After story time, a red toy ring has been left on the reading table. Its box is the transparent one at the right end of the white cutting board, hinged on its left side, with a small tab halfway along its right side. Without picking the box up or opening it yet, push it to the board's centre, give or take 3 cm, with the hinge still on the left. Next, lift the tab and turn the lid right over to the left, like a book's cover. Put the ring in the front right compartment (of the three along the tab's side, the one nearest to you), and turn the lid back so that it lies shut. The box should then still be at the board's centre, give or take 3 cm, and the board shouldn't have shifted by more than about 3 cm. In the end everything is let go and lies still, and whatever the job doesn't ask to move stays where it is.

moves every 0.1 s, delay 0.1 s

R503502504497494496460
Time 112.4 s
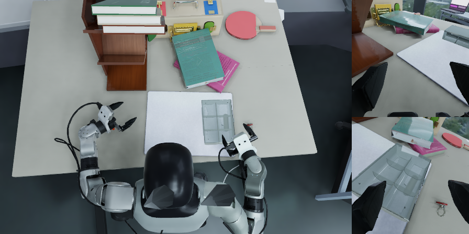C571 R557738322470536588587472541082e563726237 L461742343576520562564492424082e434733269

R507503508495489492460
R511504510493485489472
R512506510493485489491
R512506510492485489500
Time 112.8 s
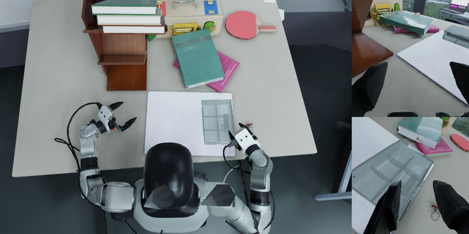C571 R559738325462544581577467554041e568723243 L461742343576520562564492424082e434733269

R513506510492485489500
R513506510492485489500
R514507510492485489500
R513507509492485489500
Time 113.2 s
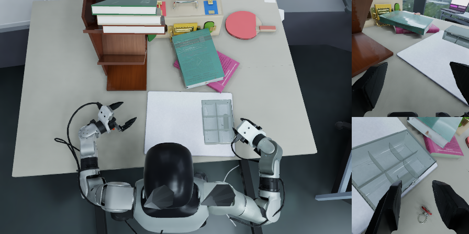C571 R562740329453556568560463571040e574718252 L461742343576520562564492424082e434733269

R513507509492485489500
R513507508492485489500
R514507508492484488500
R513509506492485488500
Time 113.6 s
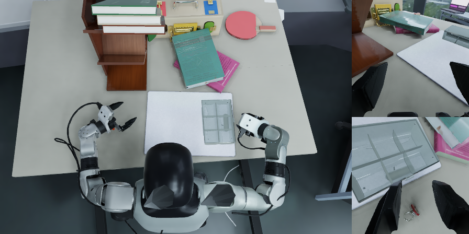C571 R565742333449567553540463584040e577714263 L461742343576520562564492424082e434733269

R513509506492485488500
R512510504492485488500
R511510502492486489500
R508509500494490491500e497489519
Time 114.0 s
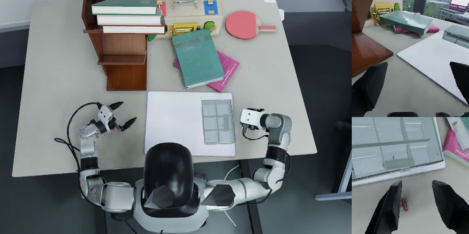C571 R567744336450578538517466593040e576711274 L461742343576520562564492424082e434733269

R505509499495492493500e498489513
R502508498495493494500
R501505501497493495500
R501504500497493495500
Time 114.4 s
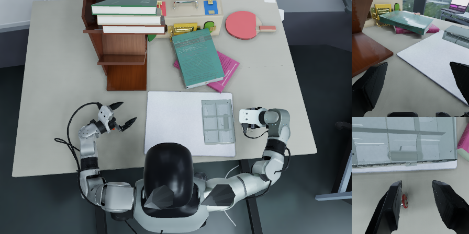C571 R568748336453584527505471596040e575709279 L461742343576520562564492424082e434733269

R502503500498495496500
R502499501
R502497502
R501496503
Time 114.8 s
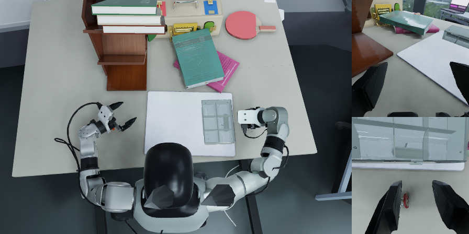C571 R568750335455587521497475597040e573709282 L461742343576520562564492424082e434733269

R501496503
R501495503
R501496502
R501497502
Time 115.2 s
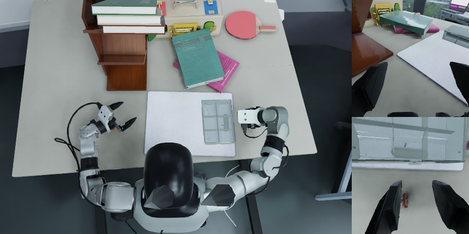C571 R568749335455587521497475597040e573709282 L461742343576520562564492424082e434733269

R501498501
hold
hold
hold
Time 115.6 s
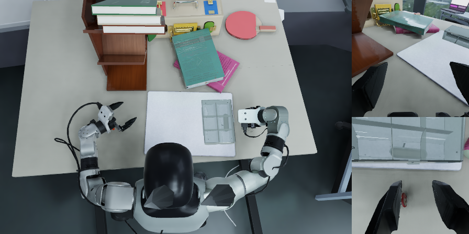C571 R568749336455587522497474597040e573709282 L461742343576520562564492424082e434733269

R497512500500501500500
R494524499500502501500
R486526499
R481520499
R473510499498503504500
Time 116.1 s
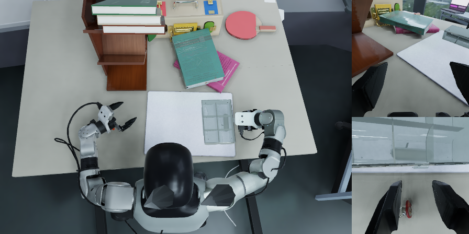C571 R566755335455586523499474597040e573712281 L461742343576520562564492424082e434733269

R467504498497507508500
R462500499496507513500e502502492
R459497502498505515500e500503496
R463499502498503513500
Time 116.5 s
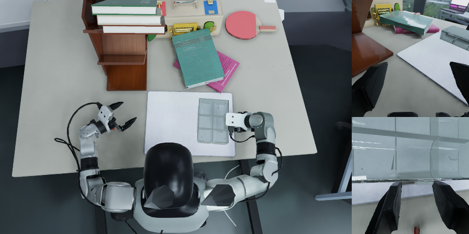C571 R556757334449583523507478597040e574714278 L461742343576520562564492424082e434733269

R467499501498501512500
R472500500498500510500
R482500500499500506500
R485500501499500505500
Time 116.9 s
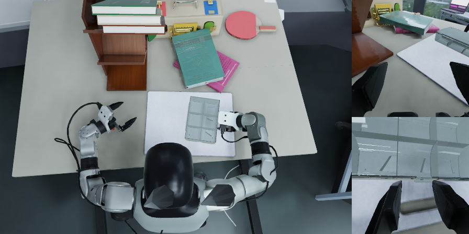C571 R546757334440577522512481598040e573715278 L461742343576520562564492424082e434733269

R486500501499500505500
R485500501499500506500
R487499501499500505500
R487499501499500505500
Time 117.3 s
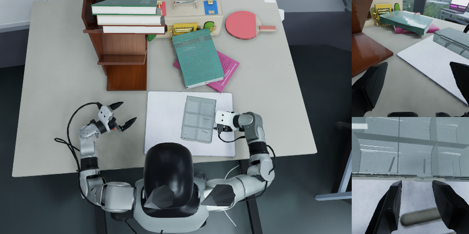C571 R542757334436574521513483598040e572717278 L461742343576520562564492424082e434733269

R488499501499500504500
R487499501500500504500
R489499501500500504500
R492499501500500503500
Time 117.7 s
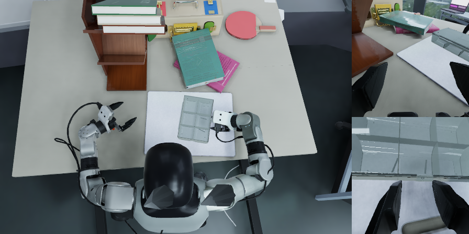C571 R539757335434572521514485598040e572718279 L461742343576520562564492424082e434733269

R495499501
R496499501
R496499501
R496499501
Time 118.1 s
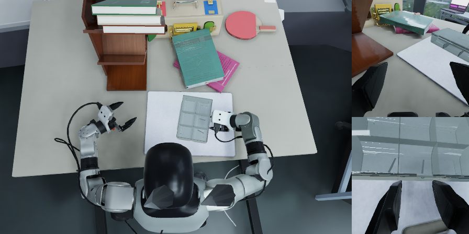C571 R538757335433572520515486598040e571718279 L461742343576520562564492424082e434733269

R497499501
R498499500
hold
hold
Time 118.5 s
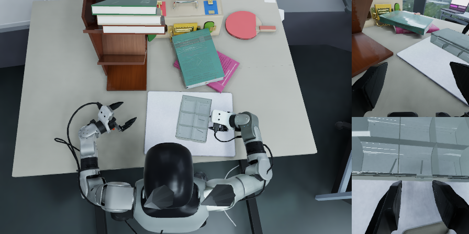C571 R538757335433571520514486598040e571718279 L461742343576520562564492424082e434733269

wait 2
L501500501e500500501
L504499503502501503500e499499503
L509497506503502506500e498497506
L514495509506503509500e497495509
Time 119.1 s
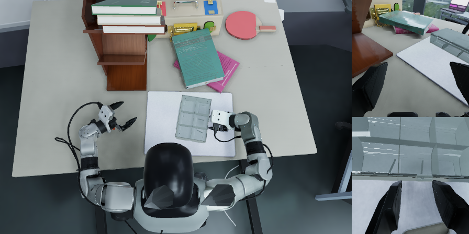C571 R537757335432571520514485598040e571718279 L461742343576520562564492423082e434733269

L519493511508504512500e496493511
L524491512511506514500e496491514
L527490512513506516500e495489516
L530489512515507518500e495487517
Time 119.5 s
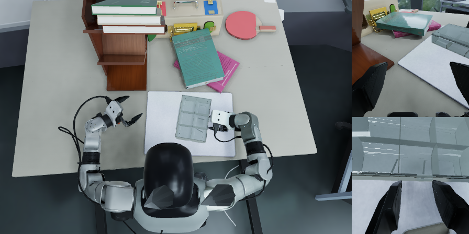C571 R537757335432571520514485598040e571718279 L468739348576525560560510420082e433730274

L533488510517507518500e495485517
L534487508519508519500e495483518
L535488504520508518500e495482517
L534487501522509517500e495480517
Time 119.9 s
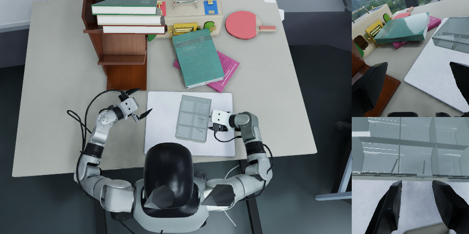C571 R537757335432571520514485598040e571718279 L479734352575530559548538421082e431725280

L533488497523509516500e495478516
L531489494523510515500e495477515
L530493489522511514500e496476513
L525493486521511512500e495475511
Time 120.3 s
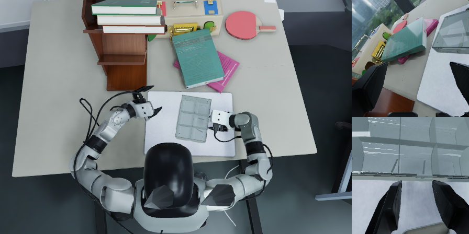C571 R537757335432571520514485598040e571718279 L490730351576529559529566431082e429717286

L520497482519511510500e495475508
L515497481518510507500e495475506
L511498479516510505500e495476504
L506498479515509504500e495476502
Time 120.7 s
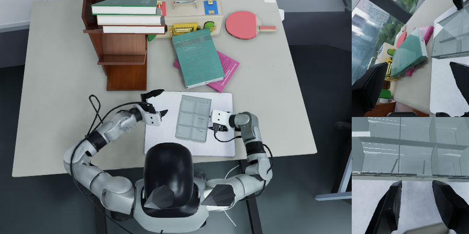C571 R537757335432571520514485598040e571718279 L496728346580525555512583446082e427708289

L503500477512509503500e496478500
L499499478510507501500e496479498
L495500479507506500500e496481496
L493499481506505499500e496483495
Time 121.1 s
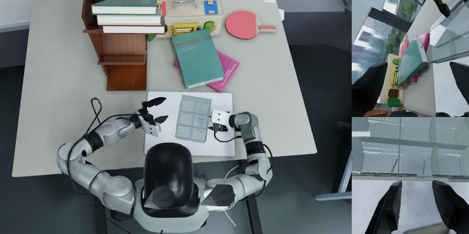C571 R537757335432571520514485598040e571718279 L497727338584520551504591458082e425699289

L492498482505504498500e496485495
L492497484504503498500e497486495
L492496486503502497500e497488495
L492497488501501497500e498491495
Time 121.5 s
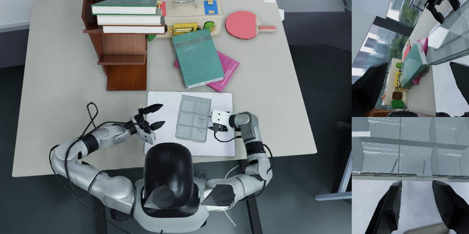C571 R537757335432571520514485598040e571718279 L494726332586515548504593463082e424694287

L493497491501500497500e498493496
L495497494e499495497
L497498497e499497499
L498498499e500499500
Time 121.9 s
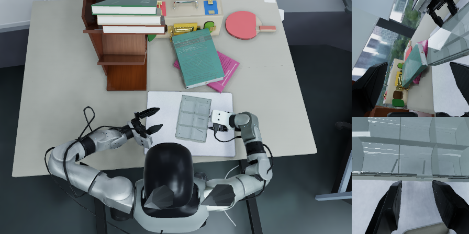C571 R537757335432571520514485598040e571718279 L492726329587513548507593463082e423691285

hold
L500498501
L500498502
L500498502
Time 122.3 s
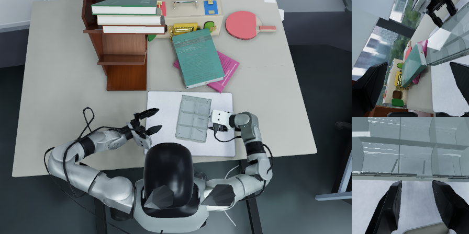C571 R537757335432571520514485598040e571718279 L492725329587512548507593463082e423691285

L500498502
L500499502
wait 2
R501501501500504506460
R501501501501508512460
R501500503501511516475
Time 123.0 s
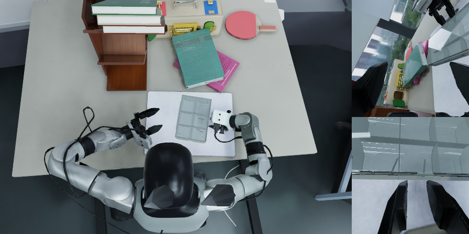C571 R538758334431569522517487598015e571719278 L492725329587512548507593464082e423691285

R500498503502512517495
R500497504502512517500
R500498503502512518500
R501497504502512518500
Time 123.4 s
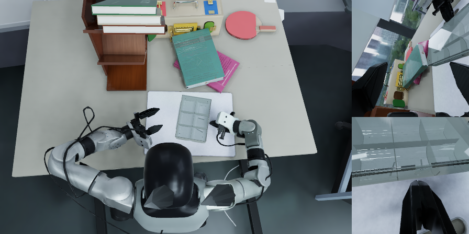C571 R538758335423554533534491594000e570723274 L492725329587512548507593464082e423691285

R502498503502512517500
R502498503502512517500
R501498503502512517500
R498498503502508511500
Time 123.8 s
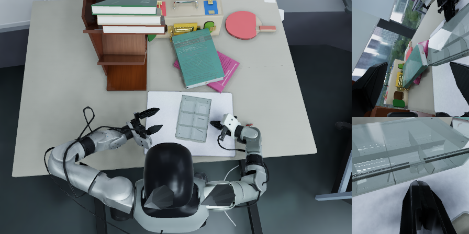C571 R539758335419538545548499588000e568726271 L492725329587512548507593464082e423691285

R494498503501504505500
R492496502
R491494500
R492491499
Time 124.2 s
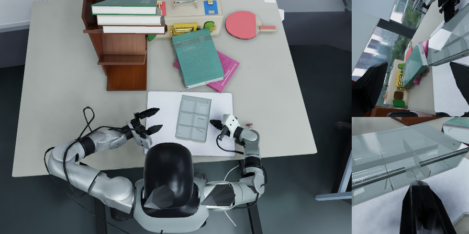C571 R539757337420532551553500584000e567728270 L492725329587512548507593464082e423691285

R493489499
R492486500
R492485500
R491484501
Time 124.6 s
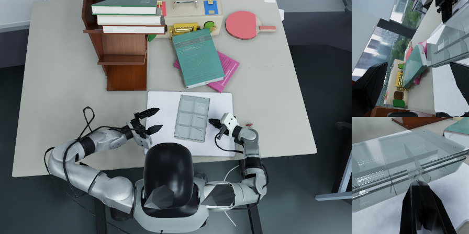C571 R536754337420532550553501585000e569727268 L492725329587512548507593464082e423691285

R491484501
R491483500
R492482500501500502500
R487477501501500503500
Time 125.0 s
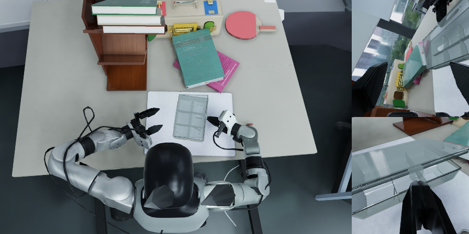C571 R534748337420532550553501585000e570725268 L492725329587512548507593464082e423691285

R482471502502500503500
R473469503502500503500
R467467505502500504500
R463471505502501504500
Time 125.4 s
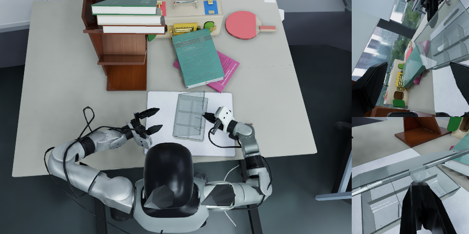C571 R528739338419529552554500584000e571723269 L492725329587512548507593464082e423691285

R461475504501501504500
R460482503501500504500
R464487503501500503500
R474493501
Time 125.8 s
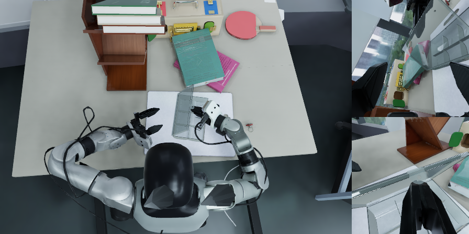C571 R515730341419523554556500583000e569724274 L492725329587512548507593464082e423691285

R478496501
R479498501500500501500e488509509
R480499501e487509509
R484500501
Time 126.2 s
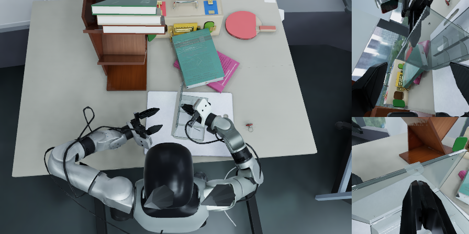C571 R508728342419522555556501583000e566726278 L492725329587512548507593464082e423691285

R491500501
R491500500
R490500500
R488500500
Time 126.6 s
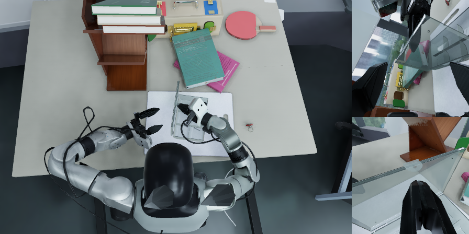C571 R505728342419522555557501582000e564727279 L492725329587512548507593464082e423691285

R488501500
R488501500
R491500500
R494500500
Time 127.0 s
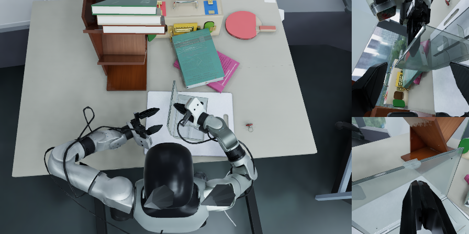C571 R502728343419522555556501583000e562728281 L492725329587512548507593464082e423691285

R496500500
R497500500
R497500499
R497500499
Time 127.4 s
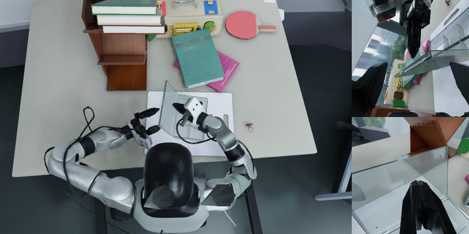C571 R501728343419522555556501583000e562728281 L492725329587512548507593464082e423691285

R497499499
R498499500
hold
hold
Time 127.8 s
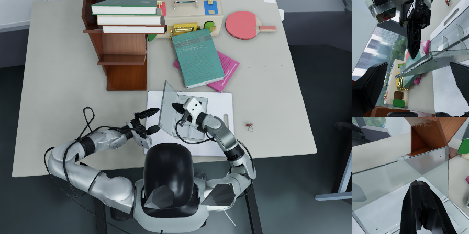C571 R501728343419522555556501583000e562728281 L492725329587512548507593464082e423691285

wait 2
R515500498500500501540 L496504499500499499500
R530500496500500501540 L493508498500497499500
R532499497500500501540 L493509497
R532501496497504499524 L493509498499496501500
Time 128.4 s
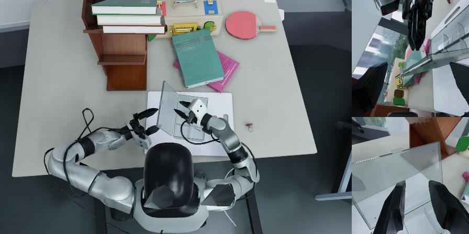C571 R506729342419523555556501583037e565727278 L490726329586511550509593465082e423691285

R534506495494509497511 L493509499498494502500
R537511494492511496500 L492509499497493502500
R538510495492512496500 L492509499496492502500
R540510495492512495500 L492509500495492502500
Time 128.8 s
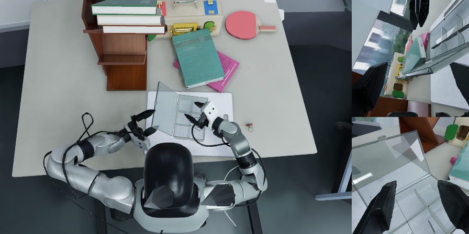C571 R518732340426529560564504577055e569725272 L488729329582513555509593465082e422692283

R539510495492512495500 L492509500495492501500
R539511495492512495500 L493511500495492501500
R540512494492512495500 L494513499495491501500
R540512494492512495500 L495512499496492501500
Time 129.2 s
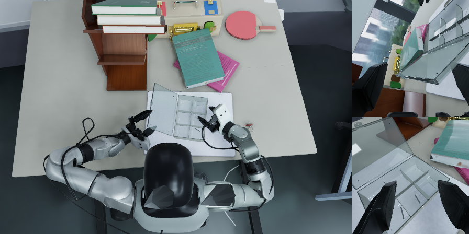C571 R532736338437540566574506567055e573722265 L485731330576517562511592462082e421692282

R541512495491513495500 L496512499496492502500
R542512495491513495500 L497512499496492502500
R541512494491513495500 L497512498495492501500
R542513494491513494500 L497516498494490502500
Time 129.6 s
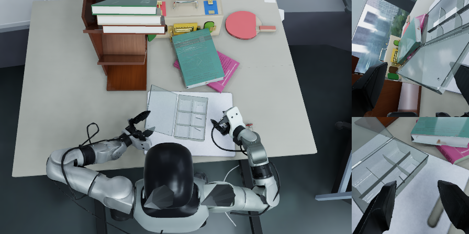C571 R545741336450551570583507555055e575719261 L484735330569521569512591460082e421693283

R543513494491513494500 L497520498493487503500
R542513494491513494500 L497521498493486503500
R543513493491513494500 L498520498494486503500
R545513493491513494500 L500517499495486503500
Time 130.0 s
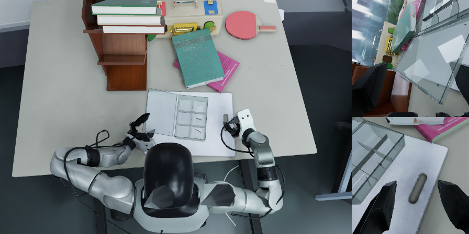C571 R558746334463561570591507542055e576716259 L483741330558528577516589456082e423697285

R545514493491513494500 L501515499495487503500
R540512493492512494500 L500512499496490503500
R535510493493511495500 L500509498497493502500
R530508494494509495500 L501507497498496501500
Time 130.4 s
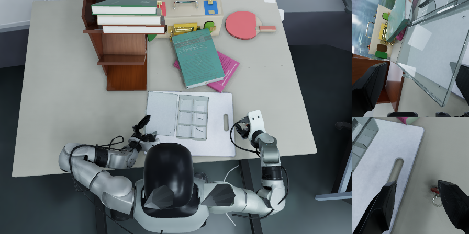C571 R570750333476569569596505529055e577714258 L484746330546533582519587454082e426702290

R526507495495508496500 L502505497499497501500
R522506495496506496500 L502504498
R518505495496505496500 L502503498499499500500
R516503496496504497500 L502503498
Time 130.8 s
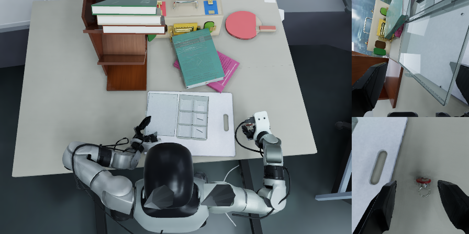C571 R577753331483573567598503521055e577713259 L484748330542535584520587454082e428705291

R512502497497503498500 L501502498
R509501497498502498500 L501504497
R506500497 L500506497
R505499498 L500509497
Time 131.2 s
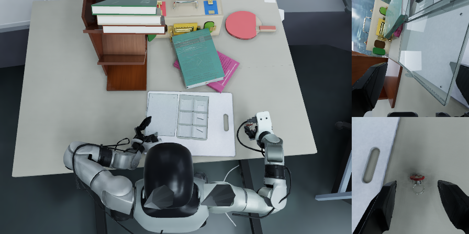C571 R580753331486574566598502519055e578713259 L484749330542535584520586454082e428705292

R505499498 L501508497
R505499498 L502505497
R504500498 L501502498
R503500499 L501501497
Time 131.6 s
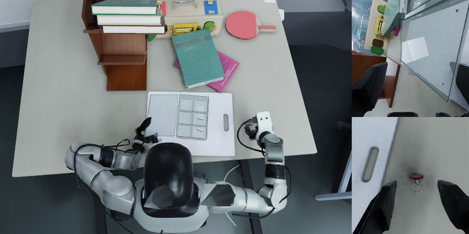C571 R580753331486575565598501519055e578713259 L484751330541535584520586454082e429707292

R503499500 L502501497
L502501497
L501501497
L501500497
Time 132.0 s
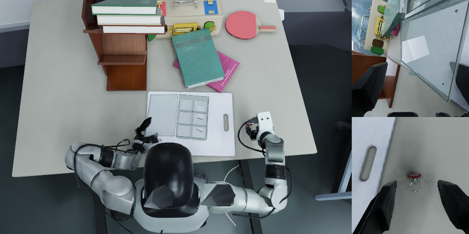C571 R581753330488575565598501518055e578712259 L484751330542535584520586454082e429707292

L501500498
hold
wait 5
R498508504500500500493
R497514507500500500493
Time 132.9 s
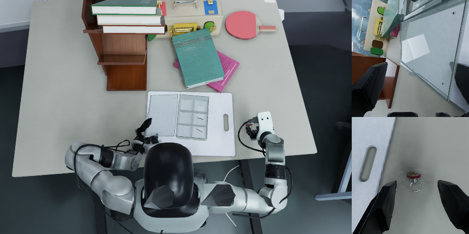C571 R581753331488575565598500518053e578713259 L485751329542535583520586454082e429707292

R497515507
R497516504
R497514504
R497514504
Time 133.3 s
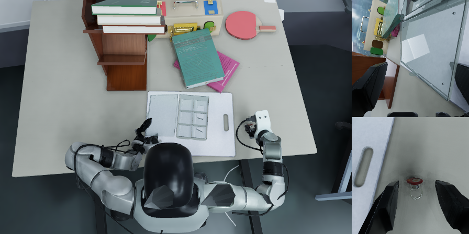C571 R580757333488575565598500518048e577715262 L485751329542535583520586454082e429707292

R498512502
R497511502
R497510503
R497510504
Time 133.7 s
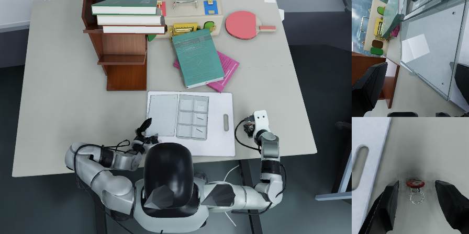C571 R580760335488575565598500518048e576716263 L484751329542535584520586454082e429707292

R497509503
R497507501
R496505500
R497503500
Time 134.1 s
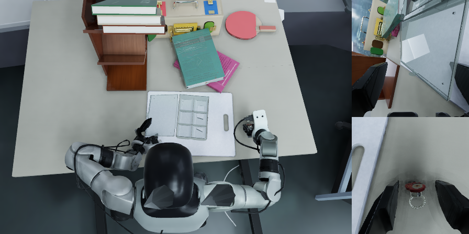C571 R580762336488575565598500518048e576717264 L484751329542535584520586454082e429707292

R496502501
R497502500
R497502500
R497502500
R498502500
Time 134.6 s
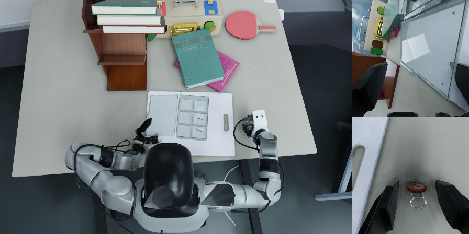C571 R580763336488575565598500518048e575718264 L484751329542535584520586454082e429707292

hold
hold
hold
R500500500500500500494
R500500500500500500494
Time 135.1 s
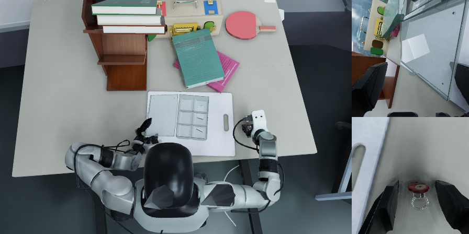C571 R579763336488575565598500518047e575718264 L484751329542535584520586454082e429707292

R500500500500500500488
R500500500500500500488
R500500500500500500488
R500500500500500500488
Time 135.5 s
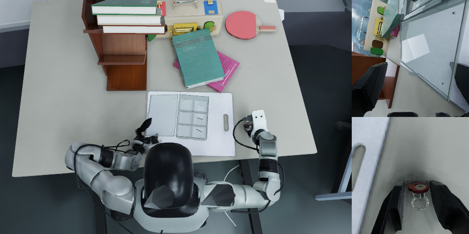C571 R579763336488575565598500518031e575718264 L484751329542535584520586454082e429707292

R500500500500500500488
R500500500500500500488
R500500500500500500488
R500500500500500500494
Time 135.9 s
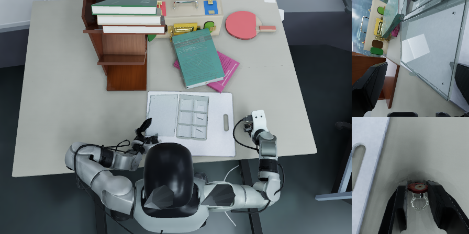C571 R579763336488575565598500518025e575718264 L484751329542535584520586454082e429707292

R500500500500500500494
R500491502500500500494
R500482504500500500504
R500475505
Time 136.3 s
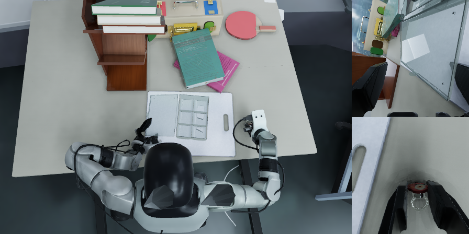C571 R579762336488575565598500519025e576717265 L484751329542535584520586454082e429707292

R500471506
R500481503
R499491501
R499497500
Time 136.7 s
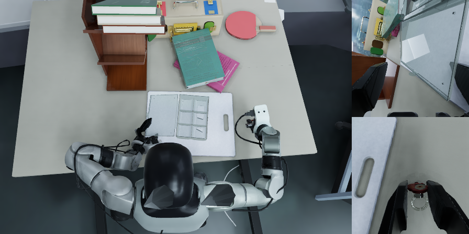C571 R579755338488575565598500519025e577714266 L484751329542535584520586454082e429707292

R500497501
R500497501
R500497501
R501498501
R501498500
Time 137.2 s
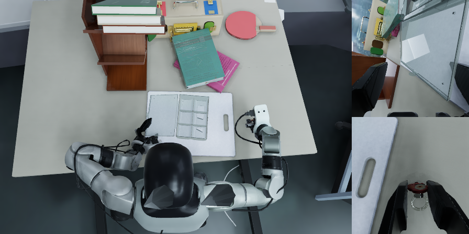C571 R579755338487575565598501519025e577714266 L484751329542535584520586454082e429707292

hold
hold
hold
hold
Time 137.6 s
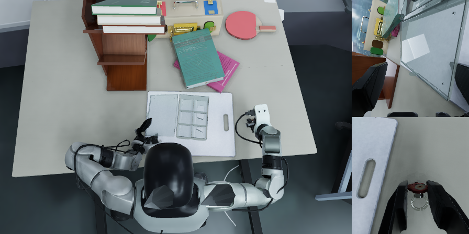C571 R579754338487575565598500518025e577713266 L484751329542535584520586454082e429707292

R490496497499493499500
R479490496499485499500
R471486494498480499500
R469487494498479499500
R468489493498479499500
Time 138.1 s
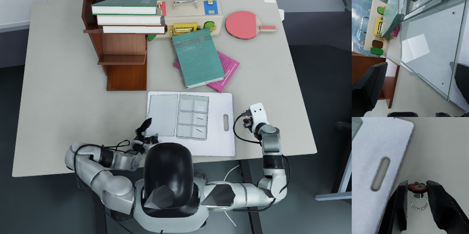C571 R573750337479576561594499534025e578710266 L484751329542535584520586454082e429707292

R467490494499478499500
R468491494499478498500
R469493494499479498500
R469497493498479498500
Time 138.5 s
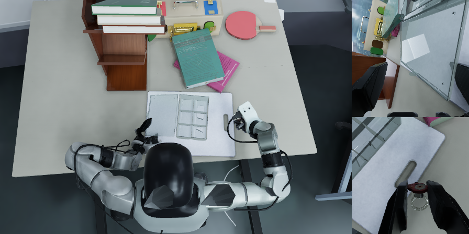C571 R562746335464577553582499557025e579706267 L484751329542535584520586454082e429707292

R469499492498479498500
R469500492498479497500
R469502492498479497500
R469503492498479497500
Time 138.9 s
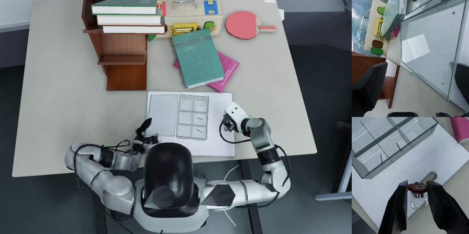C571 R550744332454579541565498576025e579704271 L484751329542535584520586454082e429707292

R469504491498479497500
R468504491498479498500
R468505491497479498500
R471506492497480498500
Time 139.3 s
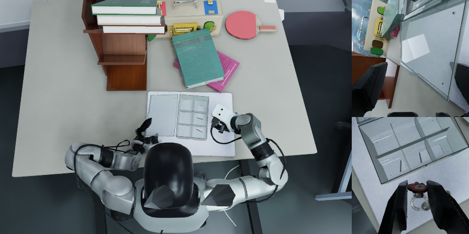C571 R539744330447580527543498590025e577704276 L484751329542535584520586454082e429707292

R475506493498483497500
R480506493498486498500
R487504496499491499500
R490503497499493499500
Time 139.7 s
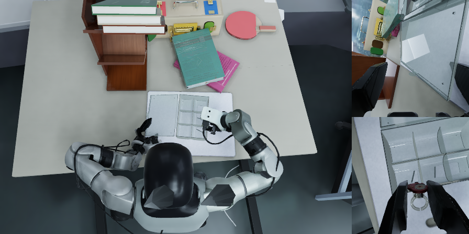C571 R531745327444582515525500597025e575706281 L484751329542535584520586454082e429707292

R490502499500493499500
R489501499500493499500
R490502499500493499500
R490502499500494499500
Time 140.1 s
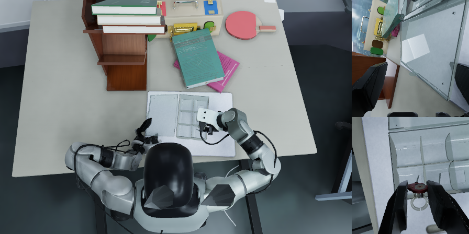C571 R528745326444582510517500598025e574706283 L484751329542535584520586454082e429707292

R490502499500494500500
R491501500500494500500
R493501500500496500500
R496500501
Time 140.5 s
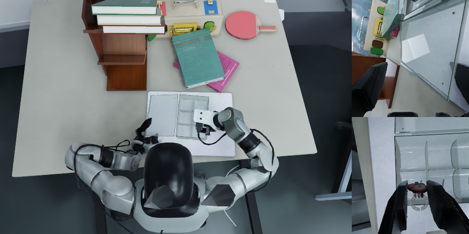C571 R525746326444583505511501599025e573707285 L484751329542535584520586454082e429707292

R498500501
R498500501
R498500501
R498500502
R498500501
hold
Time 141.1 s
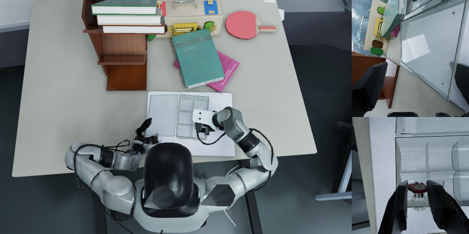C571 R524746326444583505510501600025e572707285 L484751329542535584520586454082e429707292

hold
hold
R499509500
R499516499
R500516499
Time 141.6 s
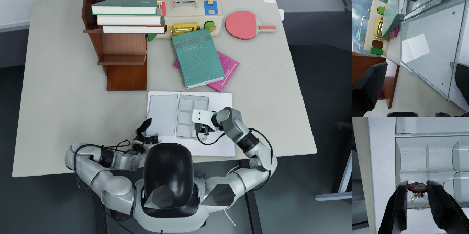C571 R524747326444583505510501600025e572708285 L484751329542535584520586454082e429707292

R501514500
R501512500
R500512500
R500509500
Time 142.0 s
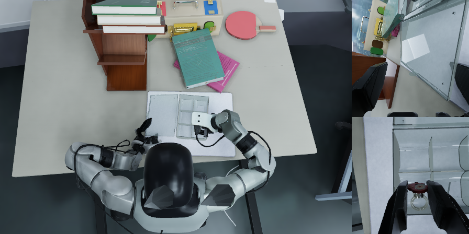C571 R524752325444583505510501600025e572710285 L484751329542535584520586454082e429707292

R500508500
R501509499
R500510499
R500509499
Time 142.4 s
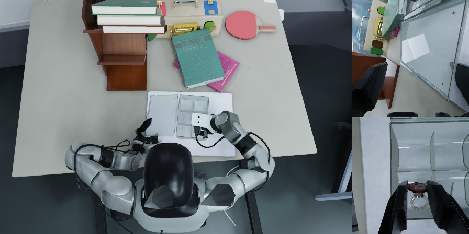C571 R524755325444583505510501600025e571711284 L484751329542535584520586454082e429707292

R500506500
R501503500
hold
hold
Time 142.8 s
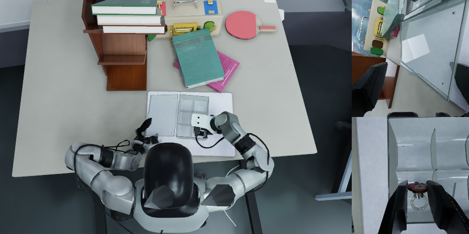C571 R524757326444583505510501600025e571712284 L484751329542535584520586454082e429707292

hold
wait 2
R500501499500500500514
R500500499500500500508
hold
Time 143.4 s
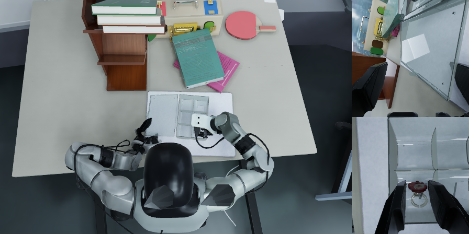C571 R524757325444583505510501600032e571712284 L484751329542535584520586454082e429707292

hold
hold
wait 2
R500490500
R500480500
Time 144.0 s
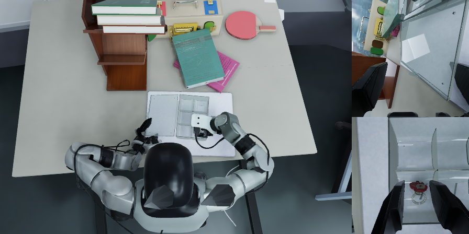C571 R524757325444583505510501600033e571712284 L484751329542535584520586454082e429707292

R499472500
R499470500
R498481499
R498491500
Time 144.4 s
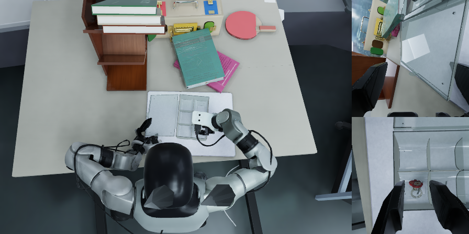C571 R524749326445583506510500600033e572708285 L484751329542535584520586454082e429707292

R499498500
R499498501
R499498501
R499498501
R499498501
hold
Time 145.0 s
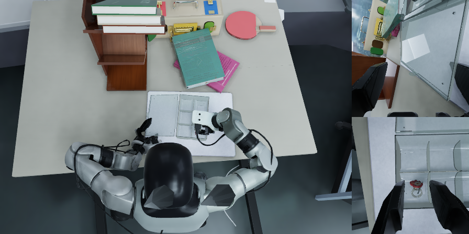C571 R524747325444583505510500600033e572707285 L484751329542535584520586454082e429707292

hold
hold
hold
R498494502502504507467 L502495500500497500500
R496487504504507513467 L504490500500494500500
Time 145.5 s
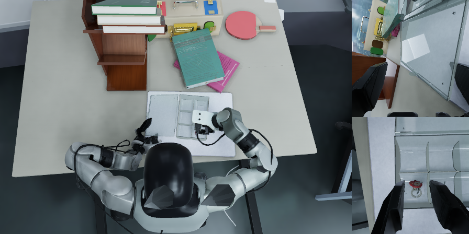C571 R524747326443582506510500599026e573708285 L484751329542535584520586454082e429707292

R495482506506509518481 L502485500500498499500
R493478508507509519500 L499483500501503499500
R493478508507510519500 L498479500504511497500
R493477508508510519500 L503476497506518495500
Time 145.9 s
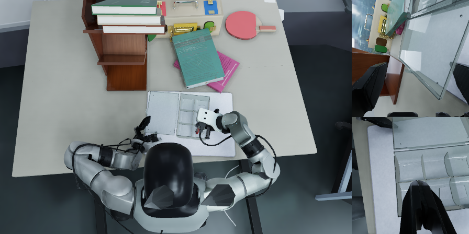C571 R523742327430569516522499598000e574710279 L483747330540534585521587455082e428704291

R492479508508510520500 L506473496508522495500
R491478509508509520500 L512473494508524494500
R491480511507509520500 L513478494506521495500
R491482512507509519500 L513482494505518496500
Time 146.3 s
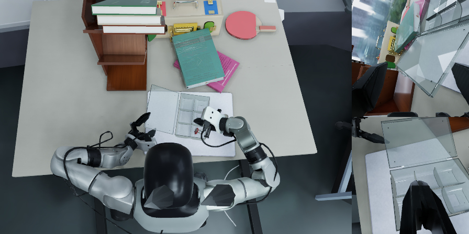C571 R520736330419550531534499594000e575715274 L484737330560524576516590459082e423695285

R490485512507510519500 L511485495504515497500
R491487512507510519500 L509486497504514497500
R494491507504507512500 L515482497506516497500
R498495503502503505500 L522478496507519496500
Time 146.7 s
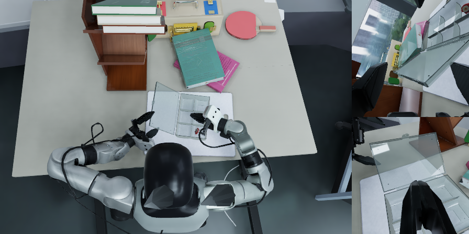C571 R517731334414528543545501589000e572721271 L488732329574518565512591461082e422693284

L527478497506514497500
R498500498 L528482497503507498500
R498500498 L527488498
R498501498 L525492499
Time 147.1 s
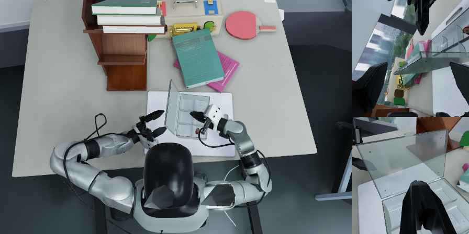C571 R517730335415525546547501588000e571722271 L497725327584512554509593465082e424692287

R499501498 L521495501
R499501499 L518497501
R511508498499500499500 L500498506
R523514497498500497500 L485497509
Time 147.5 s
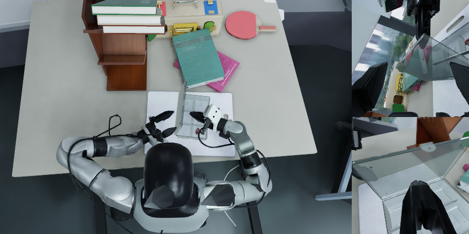C571 R517730335414525545547501588000e572722270 L505724326584512553509593465082e427693291

R533521497498500496500 L476497511
R535522499499500495500 L477499509
R527517500500501496500 L484500506
R521523500500501495500 L482500506
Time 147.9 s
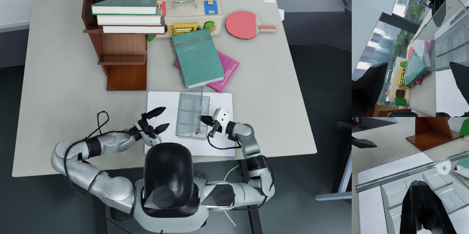C571 R526737333415529544547503588000e573722267 L497724330583511555510593465082e424691287

R517530499499500494500 L479500507
R512526500498500495500 L482500508
R510522499498500497500 L482501507
R509517499 L480501508
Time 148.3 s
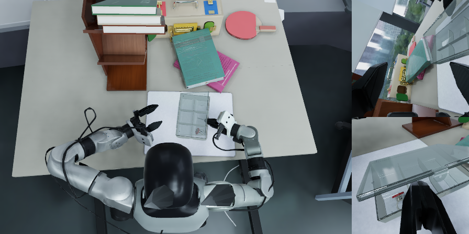C571 R532745333417534544547501588000e572723267 L491723332583511554510593465082e423690285

R507513499 L482501508
R508509499 L491500505
R509507499 L496500503
R511505499 L498500502
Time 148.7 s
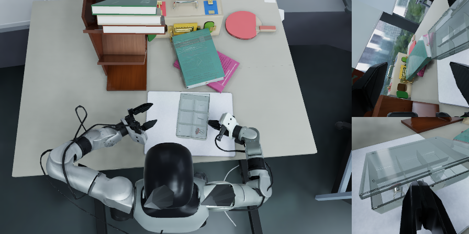C571 R535749333417534544547501588000e571724267 L487724333584511554510593465082e422690283

R512503499 L498500502
R509500500 L498500502
R509499500 L498500502
R508499500 L498500502
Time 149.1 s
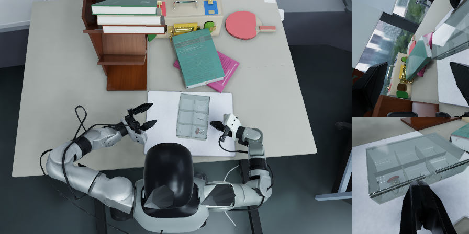C571 R538750332417534544547502588000e571724267 L486724333584511554510593465082e422690283

R510499500 L499499502
R510499500 L499499501
R510498500
R508498500
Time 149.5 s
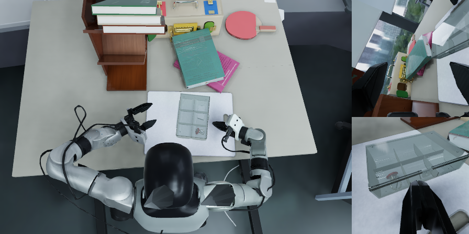C571 R540750332417535543547502588000e572724267 L486724333584512554510593465082e422690283

R505498500
R503499501
R502499501
R502499501
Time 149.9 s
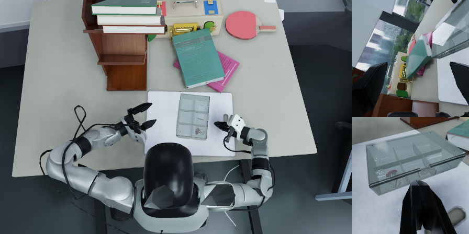C571 R542750332417535544547501588000e572723267 L486724333583511554510593465082e422690283

hold
hold
R513484495501505500540
R526470490501510500540
R532458488501513501540
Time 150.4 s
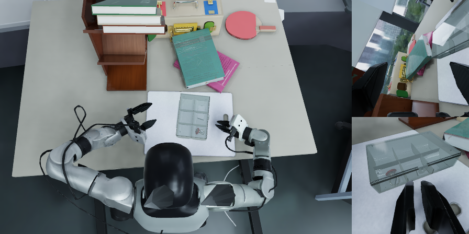C571 R545748330419536546550501587021e573721265 L486724333583511554510593465082e422690283

R531453490501514502540
R519465496502509502538
R507482499502504502522
R501493502502501501507
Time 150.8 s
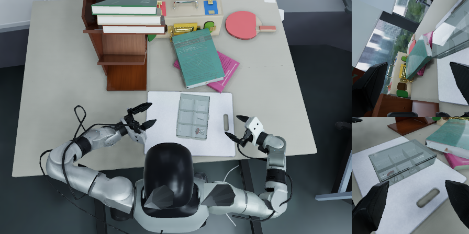C571 R555736327425535556561501579077e578713256 L486724333583511554510593465082e422690283

hold
hold
hold
hold
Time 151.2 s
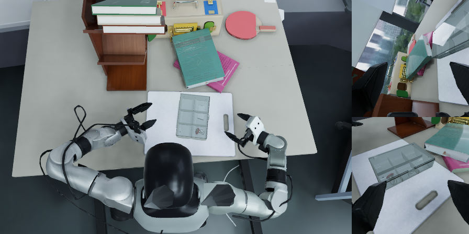C571 R555734327425534557561501579081e578713256 L486724333583511554510593465082e422690283

hold
hold
hold
hold
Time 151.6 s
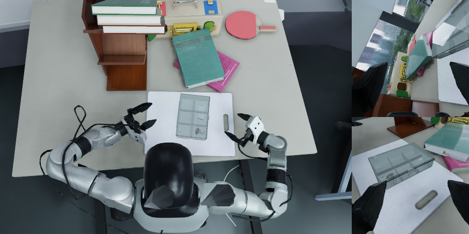C571 R555734327426534557561501579081e578713256 L486724333583511554510593465082e422690283

hold
hold
hold
hold
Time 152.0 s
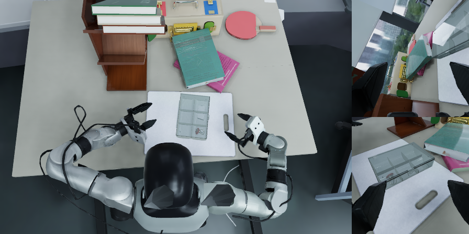C571 R555735327426534557561501579081e578713256 L486724333583511554510593465082e422690283

hold
hold
hold
hold
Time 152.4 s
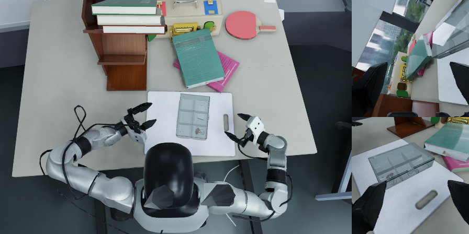C571 R555735327426534557561501579081e578713256 L486724333583511554510593465082e422690283

done
